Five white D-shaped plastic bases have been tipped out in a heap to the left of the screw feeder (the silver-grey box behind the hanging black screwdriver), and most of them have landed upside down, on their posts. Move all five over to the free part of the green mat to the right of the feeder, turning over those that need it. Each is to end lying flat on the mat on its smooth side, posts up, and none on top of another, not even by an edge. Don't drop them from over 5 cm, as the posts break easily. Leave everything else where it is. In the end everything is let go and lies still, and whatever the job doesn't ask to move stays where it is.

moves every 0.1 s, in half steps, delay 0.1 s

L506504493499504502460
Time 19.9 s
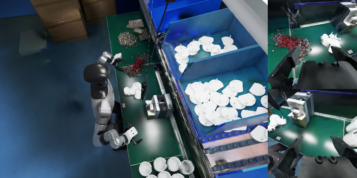C559 R506754322566560546555504417081e445752311 L480757456580557482482494402082e421755444

L514506487501510504460
L531516469501522511462
L545524457500532516481
L558534440498544522492e543470547
L565540431497550526500e561466550
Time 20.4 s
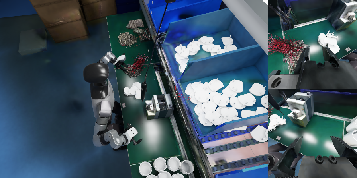C559 R506754322566560546555504417081e445752311 L486760451573562472469493405031e425753447

L570544422496554530500
L570546422496552530500
L565550425497552532500
L562552426497552534500
L559550431499550533500
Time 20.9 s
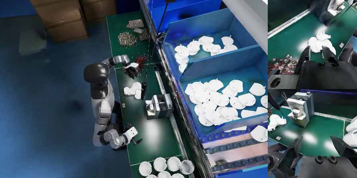C559 R506754322566560546555504417081e445752311 L503767435543573447437482425030e445746456

L553550436499546533500
L543546450500538529500
L537538465502530523500
L526526480504520516500
L522512489504514507500
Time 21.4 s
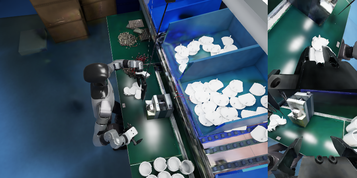C559 R506754322566560546555504417081e445752311 L514776421507576436422464449030e466742453

L513502497502508501500e518482497
L513492499e508482502
L509486498
L512486495500502494500
L513484499500500494500
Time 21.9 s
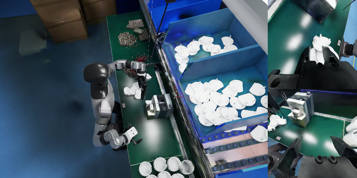C559 R506754322566560546555504417081e445752311 L514778421502578437422462451030e470740451

L513482499500500492500
L509486498
L506490500
L504494499
hold
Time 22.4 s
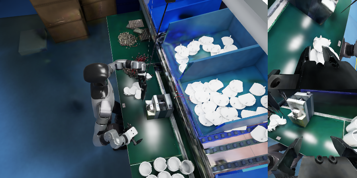C559 R506754322566560546555504417081e445752311 L515777421505578437420465451030e470740451

hold
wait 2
L498514491
L497528481502500499500
L495546465
L495556459502502499500
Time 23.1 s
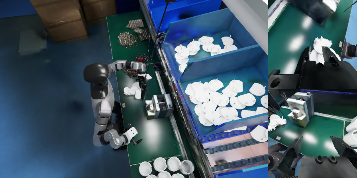C559 R506754322566560546555504417081e445752311 L516779419506578438420466450030e470741451

L498548464
L501538475
L499524487
L497516497
L496510501502500501470
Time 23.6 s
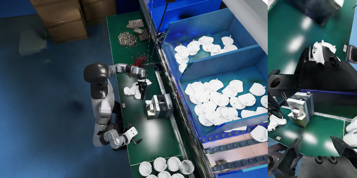C559 R506754322566560546555504417081e445752311 L516786413506578437420467451030e470746448

L496510501502502501470
L496508499502502501483
L496506499
L496506499
L496506499
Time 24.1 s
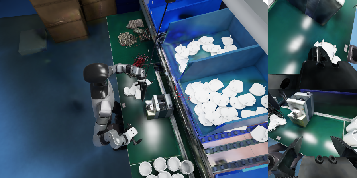C559 R506754322566560546555504417081e445752311 L516786413507578438419467451004e470746448

L496494499
L496484499
L498462501
L502444501
L504446499
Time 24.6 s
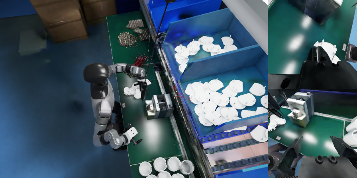C559 R506755322566560546555504417081e445752311 L515784414506579439420468450005e470745448

L502456494
L501472496
L503482497
L502488499
L502488499
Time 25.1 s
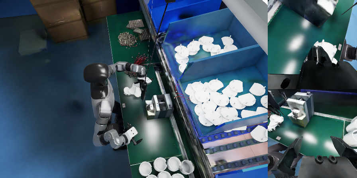C559 R506755322566560546555504417081e445752311 L515779413505580440420467450005e471743449

L503488497
L503488497
L502490499
L502494499
L502496501
hold
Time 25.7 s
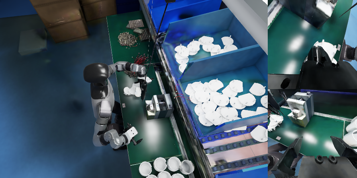C559 R506755322566560546555504417081e445752311 L515777413506579438419467451005e471743449

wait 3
L495498488497498495496
L488498478496498493496
L469494446492496485496
L456490421489496480496
L442482395485494473496
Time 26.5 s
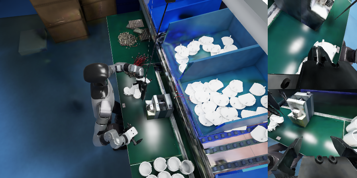C559 R506755322566560546555504417081e445752311 L512777407511576436419470450005e469747448

L439478385484490467496
L445480377483488464496
L453484377485488465496
L472494370488490470496
L480500355489494474496
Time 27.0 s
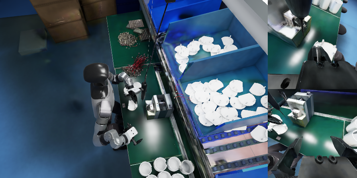C559 R506755322566560546555504417081e445752311 L502773381534560428417483447005e463764432

L507510350490494476496e499516431
L532520355492492475496e511502445
L535528360489498480496
L531528365488500484496
L529538404494498486496
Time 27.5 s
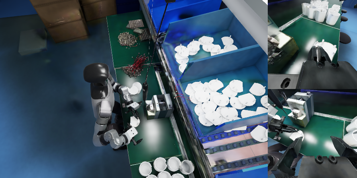C559 R506755322566560546555504417081e445752311 L509776349547546425418493444005e464768416

L514542427495500488496
L501552461498502491496
L491550473497504495496
L486540484
L485528486
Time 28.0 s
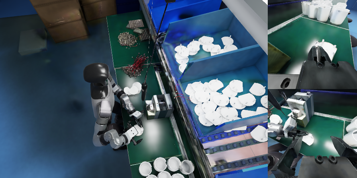C559 R506755322566560546555504417081e445752311 L513787342551544426419495441005e464767412

L483512485497504497526
L481510486500504500526
L481504486500504500519
L483494485
L483494485499506498500
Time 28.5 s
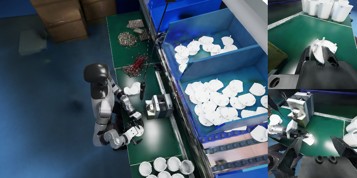C559 R506755322566560546555504417081e445752311 L513790342551544426419495441029e463768412

L483494485499506498500
L487494488
L488482499
L488468507
L482448520
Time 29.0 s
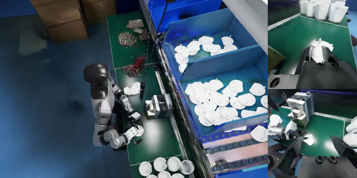C559 R506755322566560546555504417081e445752311 L511787341550542424417496444029e463768412

L479432531
L480440528
L486456521e494502498
L492484512e493502494
L498494506
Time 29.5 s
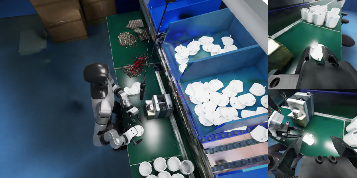C559 R506755322566560546555504417081e445752311 L507776345549542424417496444029e462768414

hold
hold
hold
hold
L499500512502498499500
L499498525
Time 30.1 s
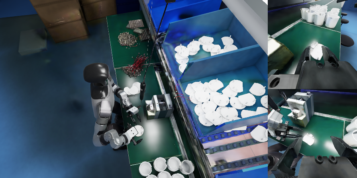C559 R506755322566560546555504417081e445752311 L507776346550543424417496444029e461768414

L496494559508492494500
L495492586511490491500
L491486614516486488500
L493478629516484486500
L489476636517484484500
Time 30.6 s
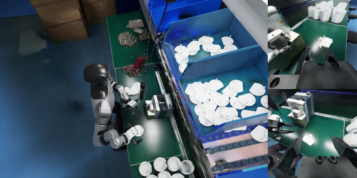C559 R506755322566560546555504417081e445752311 L507775363558545432422507438029e457768424

L486478637517484484500
L483478634517484482500
L484476631516484480500
L483478628517482476500e402386612
L480468617512484472500
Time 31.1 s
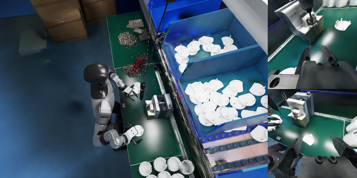C559 R506755322566560546555504417081e445752311 L503775396570551451433526431029e442758447

L481466611514482466500
L487468619521482462500
L488480617525480461500
L487486613527480462500e432454477
L489488592526484468500e449480475
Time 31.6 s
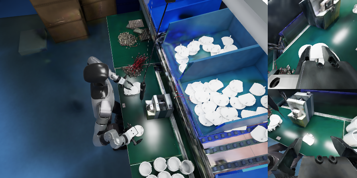C559 R506755322566560546555504417081e445752311 L495774421585543469450543425029e420736454

L485496577523486477500
L488498551517492484500
L490502537511494491500
L494502521507498496500
L496502513
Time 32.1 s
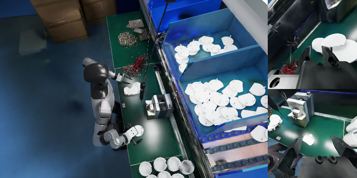C559 R506755322566560546555504417081e445752311 L493773433592533481464558427029e413734450

L498502508
L498502508
L498502506
L498502506
L498502506
L499502504
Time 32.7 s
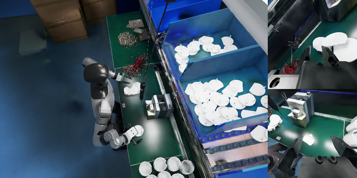C559 R506755322566560546555504417081e445752311 L493773434593533482465559428029e413734450

hold
hold
hold
L499500502504506501540
L499498502508512500540
L498496506519528499538
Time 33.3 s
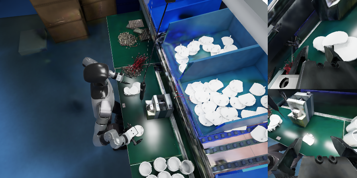C559 R506755322566560546555504417081e445752311 L493773435592534480462561430062e414732451

L498494508529542500519
L499492512540558499508
L498490516547564496500
L497490518550566493500
L497488518550568491500
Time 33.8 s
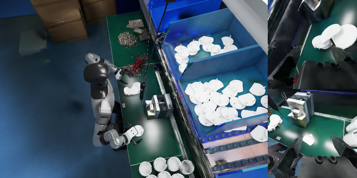C559 R506755322566560546555504417081e445752311 L492772436581541458443574464081e420727455

L496492513550568491500
L492496512550568491500
L489500509551566489500e539502511
L486504506551566489500e537504510
L483510501551564489500
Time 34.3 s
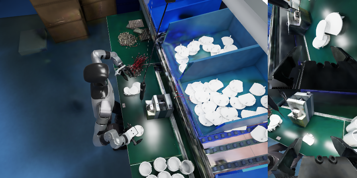C559 R506755322566560546555504417081e445752311 L492769437557555439448582525081e430724459

L480516498551564489500
L481514493550564485500
L480516488550566483500
L482516483549566480500
L485516479548564478500
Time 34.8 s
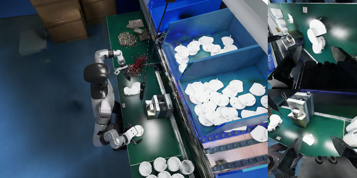C559 R506755322566560546555504417081e445752311 L488771434534572440483568571081e436726460

L484518475546564477500
L487518472544564475500e512486501
L489516472543562473500e512482501
L491514473539560471500
L497510474530552473500
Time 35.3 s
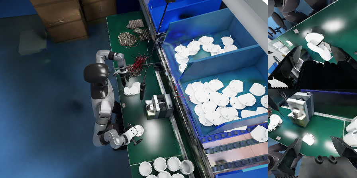C559 R506755322566560546555504417081e445752311 L483776425519586453537538585081e439725461

L497508481527542478500
L499506489518528486500
L504504495513518489500
L508502502508508492500
L507500504504502495500
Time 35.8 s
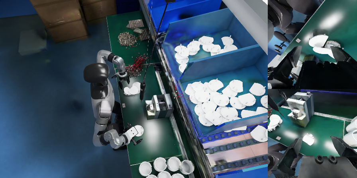C559 R506755322566560546555504417081e445752311 L481777422517590460558524578081e440725461

L511498505
L511496505
L513494504
L507496504
L505498504
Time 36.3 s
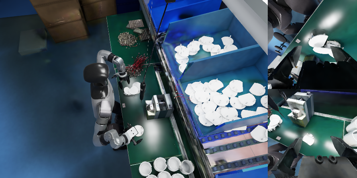C559 R506755322566560546555504417081e445752311 L482777422518590460559523578081e440725461

hold
hold
hold
hold
L503506497498500501500
L505512495493500504500
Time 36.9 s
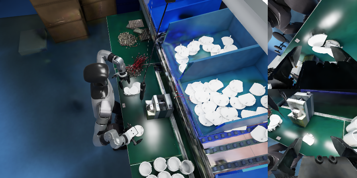C559 R506755322566560546555504417081e445752311 L482777422519590460559522578081e441727461

L508532488487500509500
L506548485482500514500
L505556481486500513500
L500556484495500511500
L499542483e516518496
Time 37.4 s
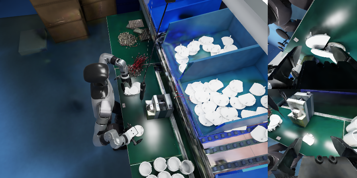C559 R506755322566560546555504417081e445752311 L485784419515586451557533575081e444733460

L497532489e513502499
L496518493
L494508490
L494504492498500501460
L493504494498500501460
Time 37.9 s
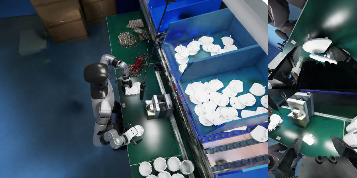C559 R506755322566560546555504417081e445752311 L486788418514586452557533575068e446735460

L497502497500500500460
L496504499500500500460
L495504496499500502460
L497502497499500502460
L488498505
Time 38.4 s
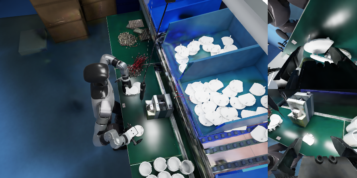C559 R506755322566560546555504417081e445752311 L486788418514586451557533575067e446735460

L480494511
L472486519
L470478525
L473470524
L480462521496504493490e491386487
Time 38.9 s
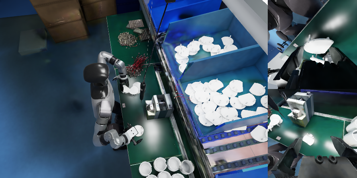C559 R506755322566560546555504417081e445752311 L479787423512588454554533577067e442727460

L489464511496504493490e510386480
L500468500492502492490
L502482486487498494490
L498492491492498500490
L498498491494498500490
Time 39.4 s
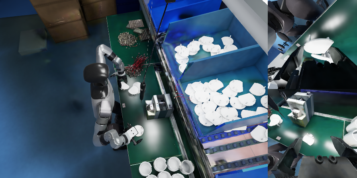C559 R506755322566560546555504417081e445752311 L477782426514588454557531576067e443709457

L495498495
L497498497
L497500497
hold
hold
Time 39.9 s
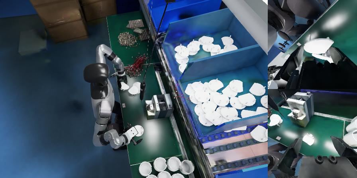C559 R506755322566560546555504417081e445752311 L476782426514587452556533576067e443708457

hold
hold
R499500504502498499460 L502496492495498503490
R498500508505494497460 L504494487492494506490
R493500517510488493462 L511488468480486511490
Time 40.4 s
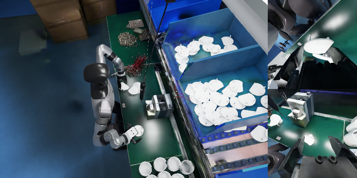C559 R506755323566559547556505417049e444752312 L477781424513585450555536575067e442712458

R489500524515482490481 L517482453470480517490
R486500536525474486492e471512521 L524474438461474522490
R484500543528466483500e467508522 L521472433457472527490
R482498551535462479500 L514474427452472532490
R482498555538462475500 L513474423448472531490
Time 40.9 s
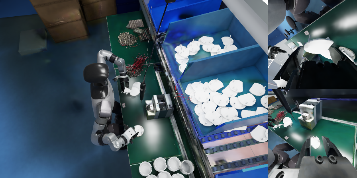C559 R503755330560542568570512430030e440755316 L483776411514569429534564569067e442728460

R478498556538462475500 L520472420446474529490
R478500556538462475500e489514524 L523470419445474526490
R478498556538462475500e491510518 L525468420444474524490
R478498558540462476500 L526466420442474521490
R482496557542464474500 L530466421441476519490
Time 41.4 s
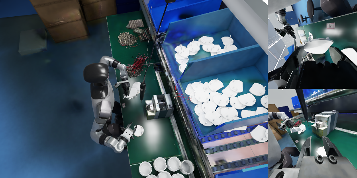C559 R499756341545511589588515454030e439759321 L488770394520537409509591540067e445742457

R480496557544464477500 L528466421441476517490
R481496555544466477500 L528468423442478515490
R481496553544468477500 L528468423440478514490
R483496547541474480500 L527468425441482511490
R484496541538478484500 L522470427445482510490
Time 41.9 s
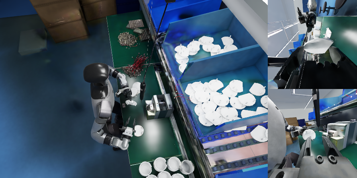C559 R496757352522478595597511480030e441759321 L495763377535497406494600494067e445757448

R489494532531482486500 L517478440457486505490
R491494526526486489500 L510482449464490502490
R493494517519490493500 L506486464475496499490
R492496512514494496500 L499488473482498499490
R496496507507496496500 L494490484490500497490e495510480
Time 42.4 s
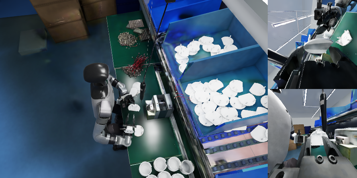C559 R494757357511463592599507491030e445759319 L499761369545476414492595470067e445766437

R497494503505498497500 L493490488495502496490
R498494501 L492490492
R498494499 L492490492
R498494501 L492488492
R499494502 L492488492
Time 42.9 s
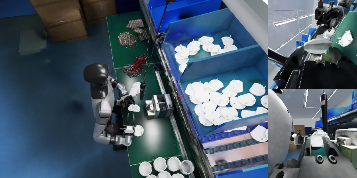C559 R494757357511462592599507491030e445759318 L499761368545475415492594468067e445767435

R499496502 L492490492
L495494495
L497496495
L499498498
hold
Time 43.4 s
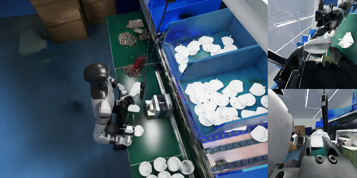C559 R494756357510461592599506492030e445759318 L498760367544474414493594468067e445767435

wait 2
R499498510504500499500
R500494521509502498500
R500490537513502499500
R499488549511500499500e499508512
R498488545507500498500e503502503
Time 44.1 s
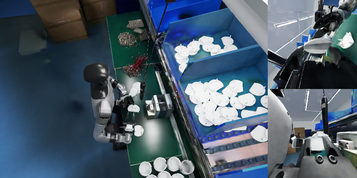C559 R494754362511454588599507491030e445760320 L498760367544474414493594468067e445767435

R498490537
R498494520
R499498512
R498502506498498499469
R499502504498498499469
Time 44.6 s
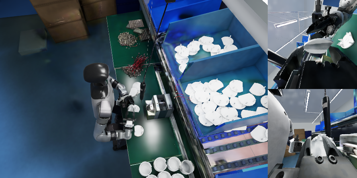C559 R494753366511453587599506491017e445760321 L498760367544474414493594468067e445767435

R499502504498498499483
R499502504
R499502504
R499502504
hold
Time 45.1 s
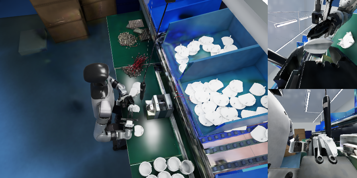C559 R494753366511453588599506491004e445760321 L498760367544473414493594467067e445767435

hold
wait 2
L499498498500500500515
L499498498500500500515
L499498498500500500513
R502494494 L503504503
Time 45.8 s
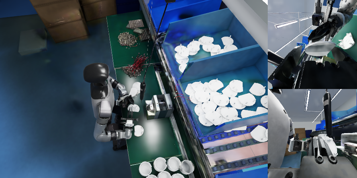C559 R494754367510455589599506492004e445760321 L498759367543473414493594467080e445767435

R502496494 L503504503
R501496496 L503504503
R501496496 L501502502
R510498493496502501496 L494506515
R516500488491504502496 L489508526
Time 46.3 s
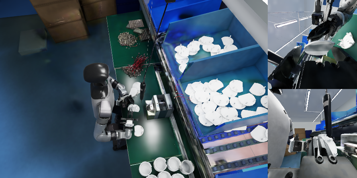C559 R494753367510454588599506492004e446760320 L498760367544474414493594467081e444767436

R538504475479504507496 L487510548508500508500
R556504464471508508496 L487512561515498519500
R578506451457510511496 L495510578528496535500
R588508444451514513496 L502506582536494543500
R599514444446516514496 L507506585541492547500
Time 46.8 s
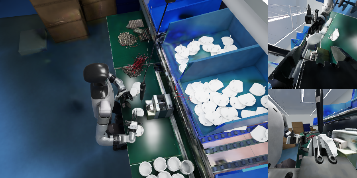C559 R504754360514475596599507487004e452755313 L495765379547494412479596482081e439760445

R601518445448518517496 L509506586542490549500
R602526454446520516496 L509510586543490547500
R601534460443520517496 L509512588545490548500
R600544470441520517496 L509514588545490548500
R599552474441522519496 L508516590547490548500
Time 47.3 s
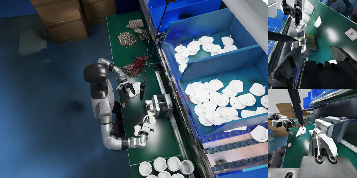C559 R527759352525520595596509473004e468744307 L495771400543548424442580517081e438740458

R597560481441524519496 L509514586544490543500
R595564487441524519496 L510516584543490541500
R588564489443524517496 L509514573536490533500e518482503
R582564490445524518496 L507514562532492528500
R568556488454522514496 L508508546524494519500
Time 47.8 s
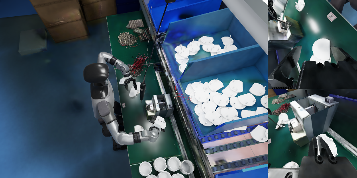C559 R546770353532557576590506458004e484739313 L495776415526579444421551535081e442730461

R558546487461518512496 L511500534516496511500
R542530483471514506496 L505500520509496507500
R532516484481510503496 L506498514
R519504485487508501496 L510494509
R515494490494506498496 L510492507
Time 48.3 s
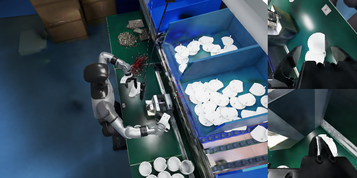C559 R553778352532572562587504451004e492738320 L495777419522584450418544538081e443730461

R515488492497504497496 L510492507
R514486494497502495496 L510492507
R514486496498502493496 L509492507
R513486497498502493496 L507494506
R511486497 L503496503
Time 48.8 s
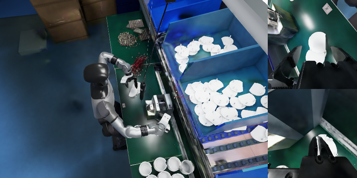C559 R553778351532573560586503449004e493738320 L496776419523584451418544537081e443730461

R507490496
R505494497
R503498497
hold
hold
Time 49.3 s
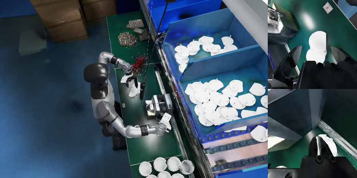C559 R555777351534573559586502449004e493737320 L496776420523584451418544537081e443730461

hold
hold
R500514500 L502510499501498504500
R502530501502498499496 L505518497502498507500
R502550501503498497496 L508542492506494514500
R502564501503498497496 L510564493511492520500
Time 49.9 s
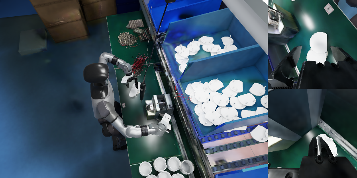C559 R555779351535572560586501449004e493738321 L497777418522584450417543536081e445733460

R501556498 L509568490512494518500
R499542496 L505566491511496513500
R497524497 L502550494508498508500
R496514501 L502538492
R495514503 L501522498
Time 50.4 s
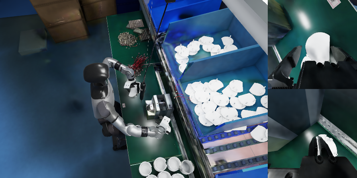C559 R556786350536570562586500449004e494742325 L499788415515588454413534535081e450742458

R495514503 L501512498
R493514502499500504526 L499508502502500499460
R493514502499500504526 L499508502502500499460
R493510502499498502519 L500504500501500498460
L500504500502500501460
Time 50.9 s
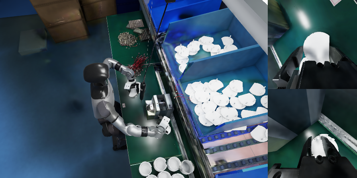C559 R555788351536571561586501449027e494742325 L499789415515588455413533535068e451743457

L500504500502500501460
L500504500
hold
R497490495 L498492499
R494478490 L498482499
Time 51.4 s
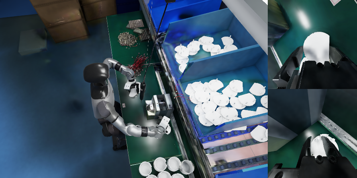C559 R555788351536571561586500450029e493742325 L499789415515588455413533536068e451742457

R490456485 L498460499
R491434487 L502444499
R492438492 L503448497
R494452498 L501460496
R497472503 L501476496
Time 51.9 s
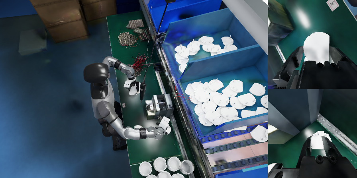C559 R553781346536572559586499449029e491739319 L499782415515589457413532536068e451739458

R501482504 L501486498
R503488503 L501492498
R503488503 L501494498
R504488501 L501494498
R503488503 L502494499
R503490503 L502496499
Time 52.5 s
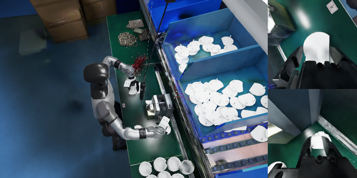C559 R553779346535572560586500449029e490738318 L499781415515589456413533536068e451739459

R501492502
R502496501
hold
hold
hold
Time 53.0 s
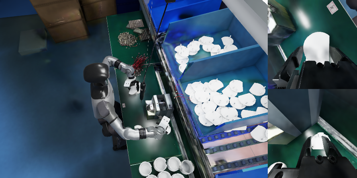C559 R553778347536571561586500449029e490738317 L499780415515589456413533536068e451739459

hold
R489496501503498503500 L498496493495502495490
R478492504509498507500 L497492487491506489490
R449480511521492514500 L495480467480514474490
R429472516530490521500 L493468452473522463490
R407458520539486525500 L491458437466528451490
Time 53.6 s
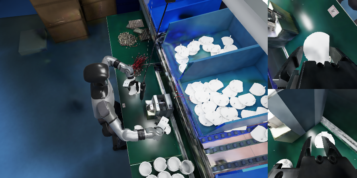C559 R548776347530568566587508452029e487738315 L499778412520583449417543536068e449739459

R395448527546484529500 L491452429462532442490
R390442529550484530500 L487450426461534437490
R391438532552484531500 L486448425461536437490
R392438530552484531500 L484448425463536438490
R394436529552484531500 L481454428463536440490
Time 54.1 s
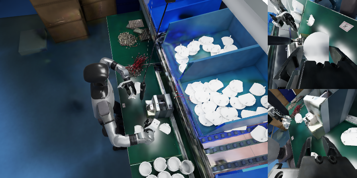C559 R524768352509547588585542469029e475737307 L497767396536552422452582532068e443743457

R397436527553486532500 L479458428465536440490
R397434527553488533500e440510485 L476462429467536441490
R402436524552488531500e441514490 L474464430468534443490e520564452
R408438524550490530500 L471468434469534446490e525560447
R424450518541492526500 L476474445476528454490
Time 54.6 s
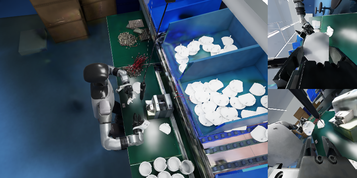C559 R502756357493511599573569497029e463738303 L494756381529510405501599511068e446756450

R435458517535492524500 L479480455484524462490
R456470510522494517500 L484490468489516474490
R467480505517496513500 L486494475492512483490
R483490501509500507500 L487500486496508493490
R489496501505500505500 L488500490499506498490
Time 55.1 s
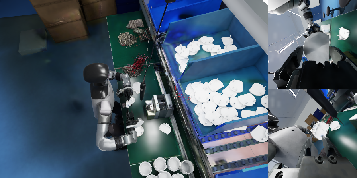C559 R491749360488491599563576515029e456738302 L493751374518493402526597498068e451762443

R494500500 L488502492
R496502499 L490502493
R496504499 L490502493
R496504499 L490500493
L491500493
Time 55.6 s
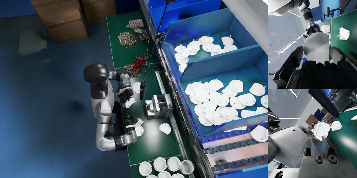C559 R491748360488490599563576516029e455738302 L492752373517493402526596498068e451762442

L493498496
hold
hold
hold
hold
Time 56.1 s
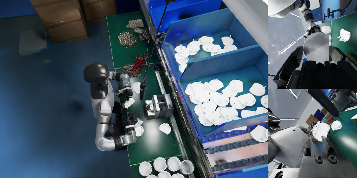C559 R490749360488489599562577516029e455739303 L491751372515493401526596497068e451762442

R497498512503500503500
R496496522505500504500
R493492540509500507500
R492492552509500507500
R491492547505498505500
R492494535
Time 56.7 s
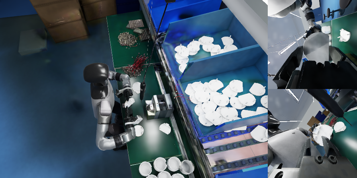C559 R489748367489484598559578519029e455742304 L491751372515493401526596497068e451762442

R495498519
R497498510
R499500504500500500471
R499500502501500498471
R499500502501500498484
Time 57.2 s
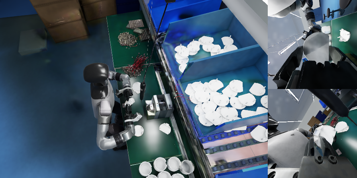C559 R489747370489484598558579520010e456743304 L491751372515493401526596497068e451762442

hold
hold
hold
hold
hold
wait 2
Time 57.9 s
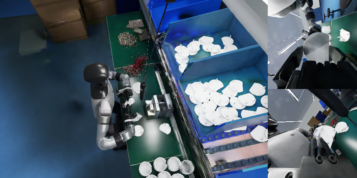C559 R489747370489484598559578520004e455743305 L491751373515493401526597497068e451762442

L500500500500500500514
L500500500500500500514
L500500500500500500512
hold
hold
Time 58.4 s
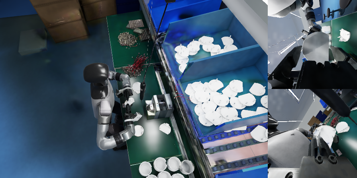C559 R488747371488483598559578520004e456743305 L491751373515493401526597497081e451762442

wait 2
R507504491494502498496 L498502514
R513506483491502495496 L496504528
R529514462478506490496 L499508548513496499500
R542522445467510485496 L503514557525492499500
R559530431456516477496 L508518560542488499500
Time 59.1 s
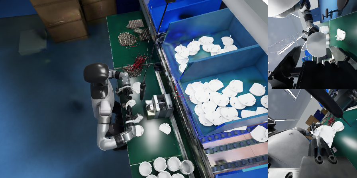C559 R491749367490492599562578512004e457740303 L491753378516498401525597502081e449759446

R571536424451518474496 L512520560554484499500
R580540423447520473496 L516522561562480494500
R584542422447522473496 L518518561563480491500
R586542424447522475496 L520520562563482489500
R587544425447522475496 L520522562566484487500
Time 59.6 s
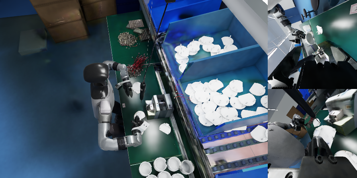C559 R506757351504529596573564477004e461732301 L492760391527540412525585546081e446746456

R589548425446524477496 L522522562566484485500
R588550423446526477496 L522522564567486483500
R588550423444528478496 L521522566566486481500
R589550421444528478496 L520524568566488479500
R586548424448528479496e532516513 L522526570569492478500
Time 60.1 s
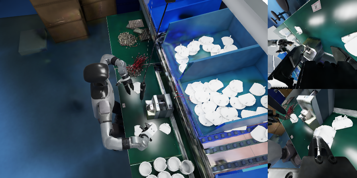C559 R525767336526560575576536445004e468731302 L495765403539573444526550583081e447735460

R581546425449528482496 L525526573572494474500
R568540436456524486496 L525526575570494474500
R556530441462520487496 L523528575570496472500
R539522457474514491496 L525524575568498471500
R528512468481510493496 L524520571566502471500
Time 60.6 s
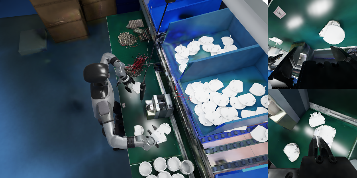C559 R539775325543576549568509427004e474734305 L497772416553583483529501596081e448732460

R517502482489506495496 L522516562557502474500e504528495
R511496489493504494496 L520510553548502476500e500530494
R508494492497502495496 L517506542534502482500
R508492494 L515500535527500487500
R509490496 L512496522515498492500
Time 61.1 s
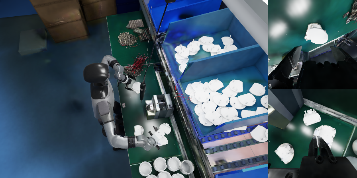C559 R541777322546578543566503425004e475734305 L499776425564577507531466589081e449737459

R509490496 L508496515510498494500
R507492496 L509494511506498493500
R505494497 L509494511505498495500
R504496499 L511494511504498495500
L509496511504498495500
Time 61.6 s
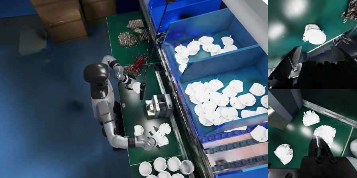C559 R542776322547577543566502425004e475734305 L500776426565575509530463588081e449738459

L507496510504498495500
L505496505
L503498503
hold
hold
hold
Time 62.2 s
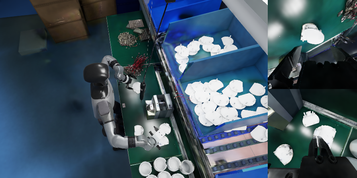C559 R542776322547577543566502425004e475734306 L501776427567574511529461587081e449737459

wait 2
R498516499 L501500502496498507500
R500532500498500499496 L505500505492496512500
R500554500 L507508510484492529500
R499566498496500499496 L509516511477490539500
R497556497 L513532512479490538500
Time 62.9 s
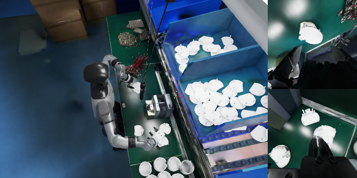C559 R542782322548577543565501424004e475737306 L503775429561579510529467590081e451736459

R497542497 L510550509483492533500
R498522499 L513562504488498520500
R498512501 L523562506497498510500
R495510503 L523550508
R495510503 L517538507
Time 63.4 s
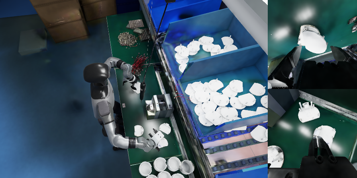C559 R542787321549577542565499424004e475740308 L507786430546589503529482594081e456740457

R495510503 L509520507
R495510503 L504510501
R495510503499500502526 L501502498500502500460
R495510503499500502526 L499500498500502500460
R495506503501498502519 L499500498500502500460
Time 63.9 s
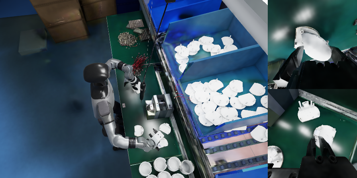C559 R542788321549577541565499424018e475740308 L509789431546589504529481594068e457743456

R500496500 L499500498500502500460
R502496499 L499500498500502500460
R502494501 L499500498500500500460
R502496501
R497486497 L501490498
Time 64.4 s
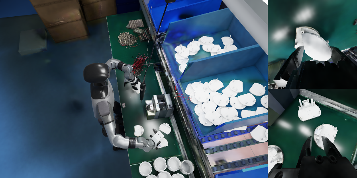C559 R542789321548577541565500424029e475740308 L509789431546589504529480593067e458742456

R493474494 L501478498
R488454490 L499458498
R486440492 L501444498
R487446494 L501450498
R492458500 L499466496
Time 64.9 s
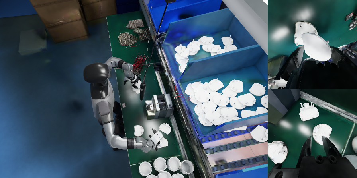C559 R540781318548578540566498425029e473736305 L509783432547588505529479593067e458739457

R497478503 L499482498
R499488502 L501490498
L501494498
L502494499
L502494499
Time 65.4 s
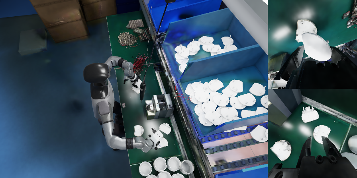C559 R539778319548578541566498425029e472734304 L509780431546589505529480593067e459737457

L504494501
hold
hold
hold
hold
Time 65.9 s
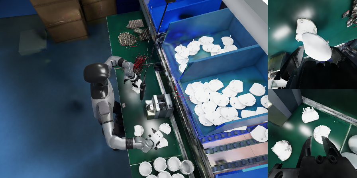C559 R539777319548577541566499425029e472734304 L509779431546589505529480594067e459737457

R497500503 L499498498495496505490
R494500507502498499500 L495496495492490508490
R484496518505492497500 L491494487480478519490
R480492528508486494500 L485494479472466527490
R471486544511480491500 L481492472462454539490
R467482553514476487500 L476492468456448546490
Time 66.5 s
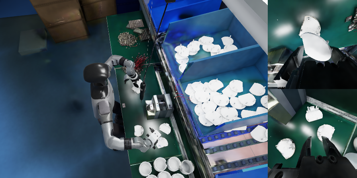C559 R535778321546576546569502428029e469734303 L509777429537593500517494598067e462734457

R461478564516472486500 L474492466453444549490
R459476572519468483500 L474492466451444551490
R454476576521468483500 L477492464451446551490
R452478574523468484500 L479490463449446548490
R452478574523468484500 L479490463449446548490
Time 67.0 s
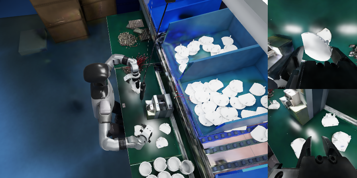C559 R525775334540566563582504443029e461735302 L504775423508597476474525593067e464731457

R450480573523468484500 L482488462449446548490
R449484571521468485500 L481490464449448550490e491498504
R447486570519468485500 L483490464447450549490e488500505
R447490570518468486500e478534512 L483490464445450549490
R443494571520468487500e479538515 L484490460443450546490
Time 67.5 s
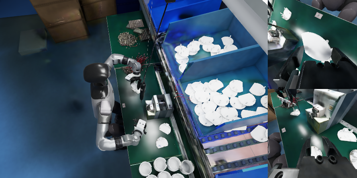C559 R513771351529548583594502466029e455739303 L500773415491578439427537558067e461732458

R443496571520468487500 L486488463445450547490
R441496571520468487500 L487486463443450546490
R440498573520468489500 L490486462442452544490
R440496573522468489500 L489486464442452544490
R440496573522466488500 L491486464442454544490
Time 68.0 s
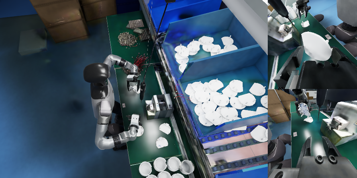C559 R504769364515534593599497485029e453746306 L497772408496548412404524517067e456736458

R440498575524466488500 L491484466442454544490
R441500571522468489500 L491486466441454542490
R442502565519472491500 L489486466439456541490e457538492
R449502556517476492500 L490486468440458537490e456542488
R454500552516478494500 L494482469443460534490
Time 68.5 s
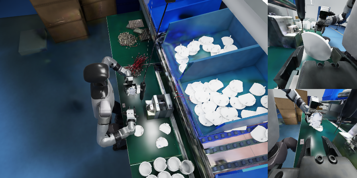C559 R494768378498519598599489504029e453753311 L494771401520510403403490479067e448741458

R461500543514480496500 L496484476453468528490
R465500536511482497500e497524526 L493486479460474524490
R472500527509488498500e494520521 L492492485472482517490
R478500521507490498500 L491496487480488511490
R482500514504494499500 L493498490488494507490
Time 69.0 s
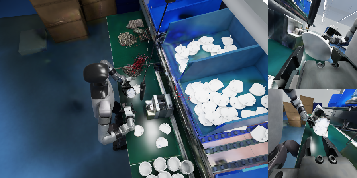C559 R489768384489512599598484513029e453758316 L494768398543488410414464464067e442747456

R484498512504494501500 L492500492493498504490
R487498511 L491500493
R487498509 L490500493
R487498509 L490500493
R487498509 L491500493
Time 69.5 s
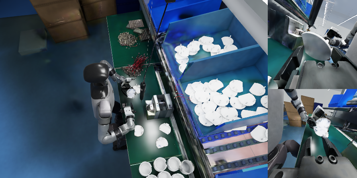C559 R488768385488511599598484514029e454758316 L493768397544486411415462464067e441748455

R490498507 L495500496
R493498504
R495498503
hold
hold
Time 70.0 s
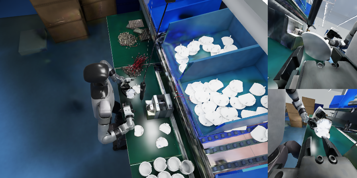C559 R487768386486510598598484516029e453758317 L493768397544486411415461464067e441748455

hold
hold
R501500513
R501500527
R501500548501498502500
R502502559
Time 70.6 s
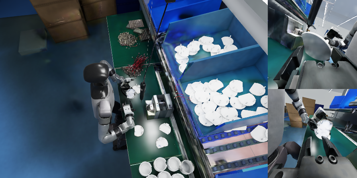C559 R487768389485509598597484516029e454759318 L493768397544486411415461464067e441748455

R501504550
R496506536
R497506518
R499502510
R501500502500498500471
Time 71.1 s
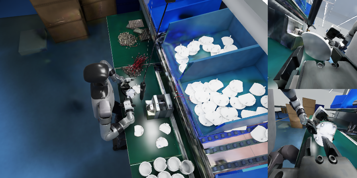C559 R486768397484509598597485517029e457762322 L493768397544486411415461464067e441748455

R501500502500500500471
R501500502500500500484
hold
hold
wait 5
L500500500500502500515
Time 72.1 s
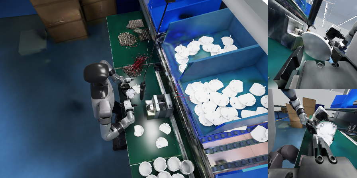C559 R486768397484509598597485517005e457762322 L493768397544486412415461464067e441748455

L501500498500502500516
L501500498500502500513
hold
hold
hold
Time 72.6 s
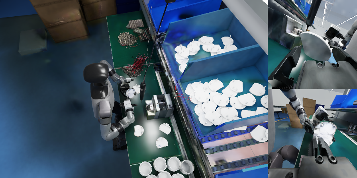C559 R486768398484509598597485517005e457762322 L492768396543485411415461465081e441748455

hold
R502502484496500499496 L494504513
R504502470494502500496 L489504524
R510502434483506501496 L491504547511502499500
R515498409478508504496 L499502564521504498500
R523498380469512506496 L513498578540512497460
R528496369467514505496 L524494584553516496460
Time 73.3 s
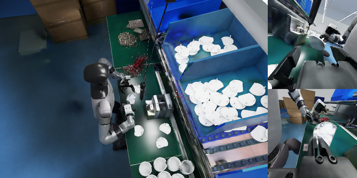C559 R488771385487523597598488516005e455756315 L491770404540494409413465464074e440743457

R532496362463514504496 L533500588562518494462
R539496361462516504496 L533508588561518496482
R550498365458518503496e498444470 L533520590566518496493
R557500369456520502496e509448475 L531528596568518496500
R574504384449522502496 L530534594565516497500
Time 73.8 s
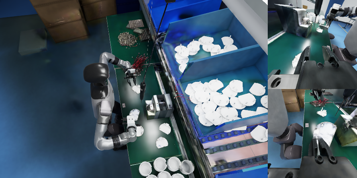C559 R495772356494551586600496509005e453741304 L498770422527534410407485467031e446731461

R582510392445524505496 L529536591561514496500
R597512427442526507496 L522532577552510498500
R600518453442528509496 L519528566544508498500
R588520475450526509496 L512520547529504500500e513510497
R572524481457524511496 L511512534521502500500
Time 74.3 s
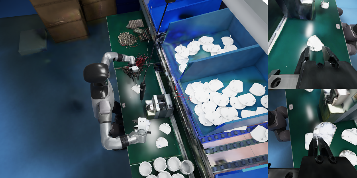C559 R514773341503580560600499497005e466733302 L503777437518565426403498475031e452731460

R547522482470520510496 L510500524511500497500
R532516482477516508496 L508494517507500496500
R514510481486510504496 L507490510
R510500486494506500496 L509490507
R507496490 L509490507
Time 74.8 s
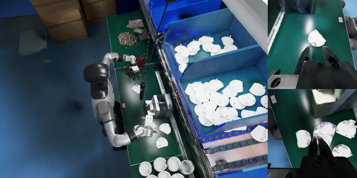C559 R522777340503589545599502488005e476732306 L503780440516570431403499477031e453732460

R509494490 L509490507
R510494493 L505492505
R510494493 L503494505
R508492494 L501496502
R507494496
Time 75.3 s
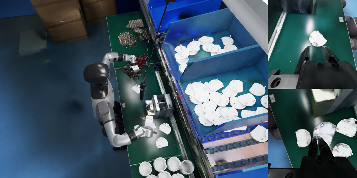C559 R522777339503590544599503487004e476732306 L504778441517570431403501477031e453732460

R505494497
R502498499
hold
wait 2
R500516500499500498496 L501506498494500498500
R500532500 L500514494490500497500
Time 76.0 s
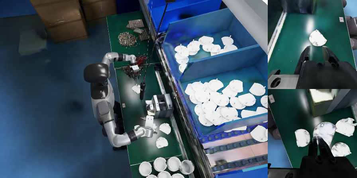C559 R523777339504590544599502486004e476733306 L504778441518570431403501477031e453733460

R499556502497500495496 L501532482481500495500
R498570501495500495496 L500546471474502495500
R498560499495500496496 L501546465481502495500
R498544499 L505540468488502497500
R498524499 L501528473
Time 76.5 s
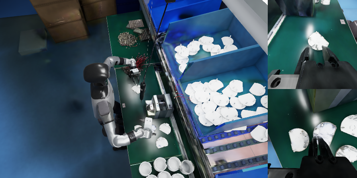C559 R523788339508591541599498486004e475737307 L505785435520559422403502476031e455740457

R498514501 L499528475
R496512501 L498516485
R494510500 L495514488
R494510500499500502526 L494510492501502502470
R494510500499500502526 L493508494501502502470
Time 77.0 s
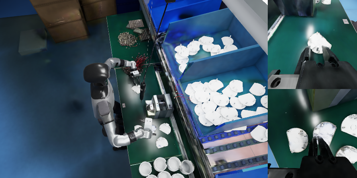C559 R523788339508591541599497486011e475738307 L506788433520559422403503477018e456742456

R496506501501498502519 L493508494501502502483
L492508498
L492508498
L494508498
L494506498
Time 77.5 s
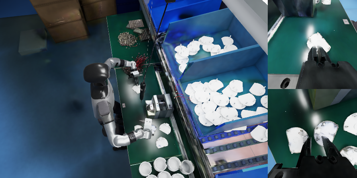C559 R523789339507591542599498486029e475738307 L506788432521559422403503477004e456742457

R500486500 L494496498
R499474496 L494484498
R498450491 L496464499
R495434488 L501444498
R494442490 L507442496495500496497
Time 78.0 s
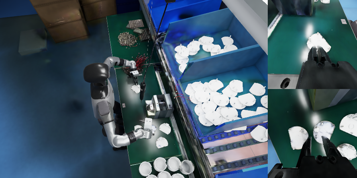C559 R523783337508591540599497487029e475735306 L503785433518562423403500477004e454739458

R497458495 L512450493495500495497
R498478499 L514466496495500495497
R498488499 L511476499498498493497
R500494500 L511482499496498493497
L511482499498498493497
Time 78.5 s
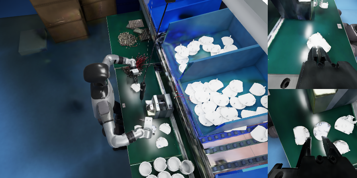C559 R523778336508591541599497487029e474732305 L503781432517561423403499478004e453736459

L513484499498498493497
L511486499498500493497
L511488499
L508490500
L504494499
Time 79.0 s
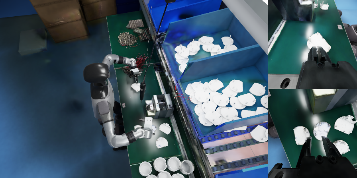C559 R523777336508591542599498487029e474732305 L504780432519560422403501477004e453736459

hold
hold
hold
R491498510504500499500 L497494487499502502497
R483494522508500500500 L494490476
R465484552521496498500 L486480444501510504497
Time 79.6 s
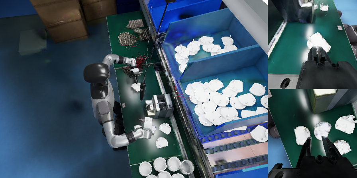C559 R521778337506590543599500486029e472733304 L505778430518559422402502478004e453735459

R451476578532494497500 L481476420500514506497
R438474603542492497500 L472488386499520510497
R437472622549490495500 L466506368501522511497
R438484624551490496500 L464522368503524511497
R441494623549492497500 L464534376506524510497
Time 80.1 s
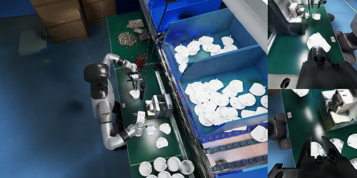C559 R509774355505576565600502490029e467737304 L501774410507558419401498490004e455734459

R453504603542494499500 L470534400506518510497e538550475
R456510590533492501500e481562530 L473532420506514508497e532548474
R468512562523494500500e487546525 L485524450505508504497
R478510542513494497500 L492516471506506500497
R486508521507496498500 L496512486504504499497
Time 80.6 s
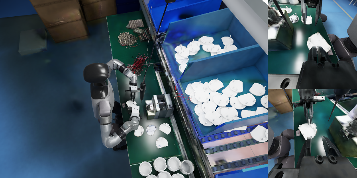C559 R501775374503555583600504494029e462749309 L496779390494558419400492502004e462742454

R490504514 L494508492
R493504509 L497506497
R494502507 L498506499
R494502507 L498506499
R492502506 L496504499
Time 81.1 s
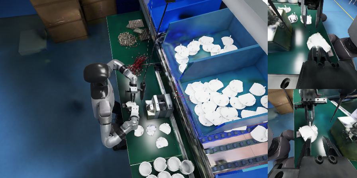C559 R501775375503553585600504494029e462750309 L496780389493559419400491503004e463743454

R495502505 L498502499
R495500503
hold
hold
hold
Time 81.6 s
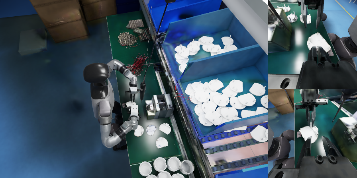C559 R500775376502553585600503495029e462750310 L496780389493560420400492503004e463743454

hold
R501504511
R502508523501500502500
R502516538
R501526542500500506500
R500526535498500506500
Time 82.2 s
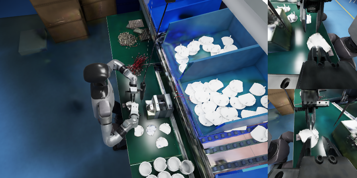C559 R500776381502551586600504496029e464753312 L496780389493560420400492503004e463743454

R499524525
R499516510
R499508504
R500504500498500501470
R502502501498500499470
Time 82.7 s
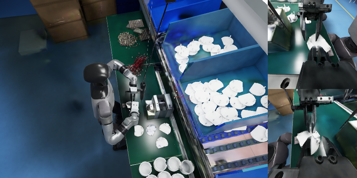C559 R500780385501552585600506496023e466755315 L496780389493560420400492503004e463743454

R502500501500500500483
hold
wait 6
L500500500500500500520
L500500500500500500520
L500500500500500500515
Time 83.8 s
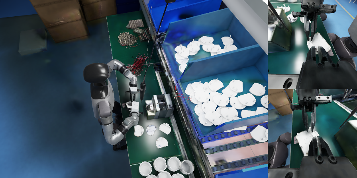C559 R501780385501552585600506495004e466755315 L496780389493560420400492503015e463743454

hold
hold
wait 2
R503498490498506499496 L500494508
R505498481498510499496 L501488519
R517494455496526499496 L500472544
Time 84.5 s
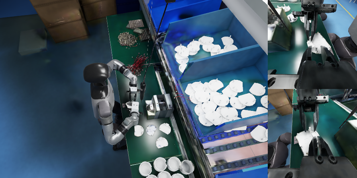C559 R501780384502553585600505494004e465755314 L496780390493560420400492503023e462742454

R527490435498538499496 L499462564
R535484412496550499496 L495460569
R543480400497556497496 L493464562
R545478392497560497496 L494474544
R545480390497562495496 L498482531
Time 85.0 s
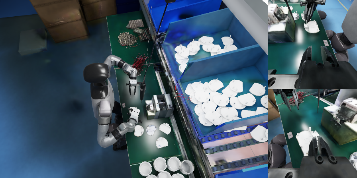C559 R506779367529556578593505462004e453751310 L495774403493561421400493503023e457736458

R542482387497562497496 L498490516
R539484384497562497496 L499494510
R538488380497560497496 L499498504
R534490379497560497496
R531496374498562499496e479512517
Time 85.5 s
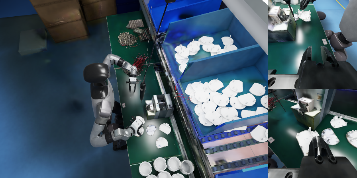C559 R515776343561556556567501425004e442750310 L495772405493560421400493504023e455734459

R525500372498562501496e487516517
R523506372498560501496
R522508371495560503496
R516514384498554501496
R513518396499548502496
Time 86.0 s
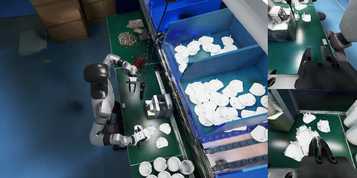C559 R521776318580555524529500404004e441753314 L495772405493560420400493503023e455734459

R505530422499534502496
R504534441498526501496
R498548464497514503496
R497556482497506503496
R496548493
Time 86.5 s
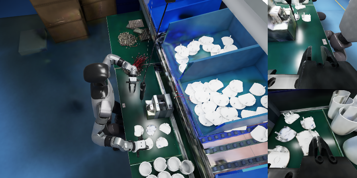C559 R523782305583555507508501400004e442756316 L495772405493560420400492503023e455734459

R497536497
R497518497498498501526
R495510496498498501526
R493506496498500501519
R495502496
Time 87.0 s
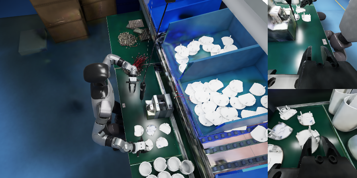C559 R523788305583555507507501400027e443758318 L495772405493560420400492503023e455734459

R495504496
R495504496
R497502497
R490486497
R484470498
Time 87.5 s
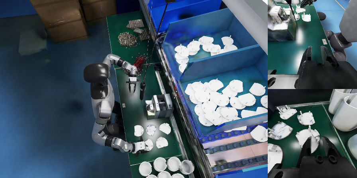C559 R523788305583555506508500400028e441757317 L495772405493560420400492503023e455734459

R476440497
R471420500
R475428501
R483448501
R492474500
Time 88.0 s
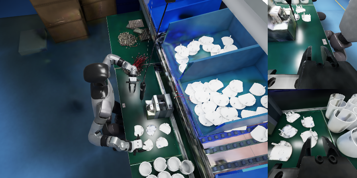C559 R518776304583555506508499400028e438753315 L495772405493560420400492503023e455734459

R496488499
R497496497
hold
Re505506504
Re505506504
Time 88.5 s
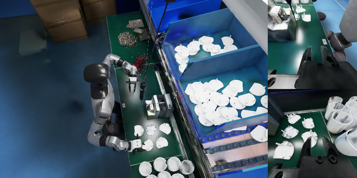C559 R517774304583555506508499400028e437753315 L495772405493560420400492503023e455734459

hold
hold
hold
hold
hold
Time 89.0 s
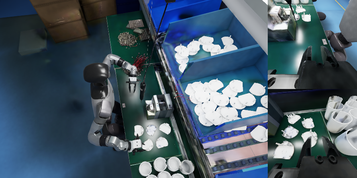C559 R517774304583555506507500400028e437753316 L495772405493560420400492503023e455734459

hold
hold
hold
hold
hold
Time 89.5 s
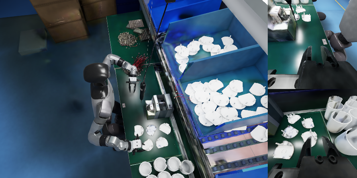C559 R517774304583555506507500400028e437753316 L495772405493560420400492503023e455734459

hold
hold
hold
hold
hold
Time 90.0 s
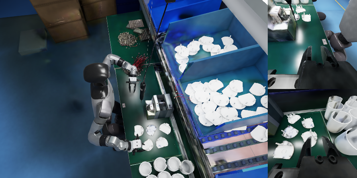C559 R517774304583555506507500400028e437753316 L495772405493560420400492503023e455734459

hold
hold
hold
hold
hold
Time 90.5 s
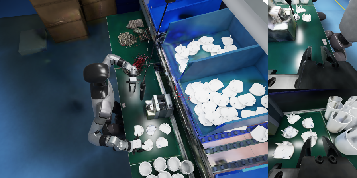C559 R517774304583555506507500400028e437753316 L495772405493560420400492503023e455734459

done
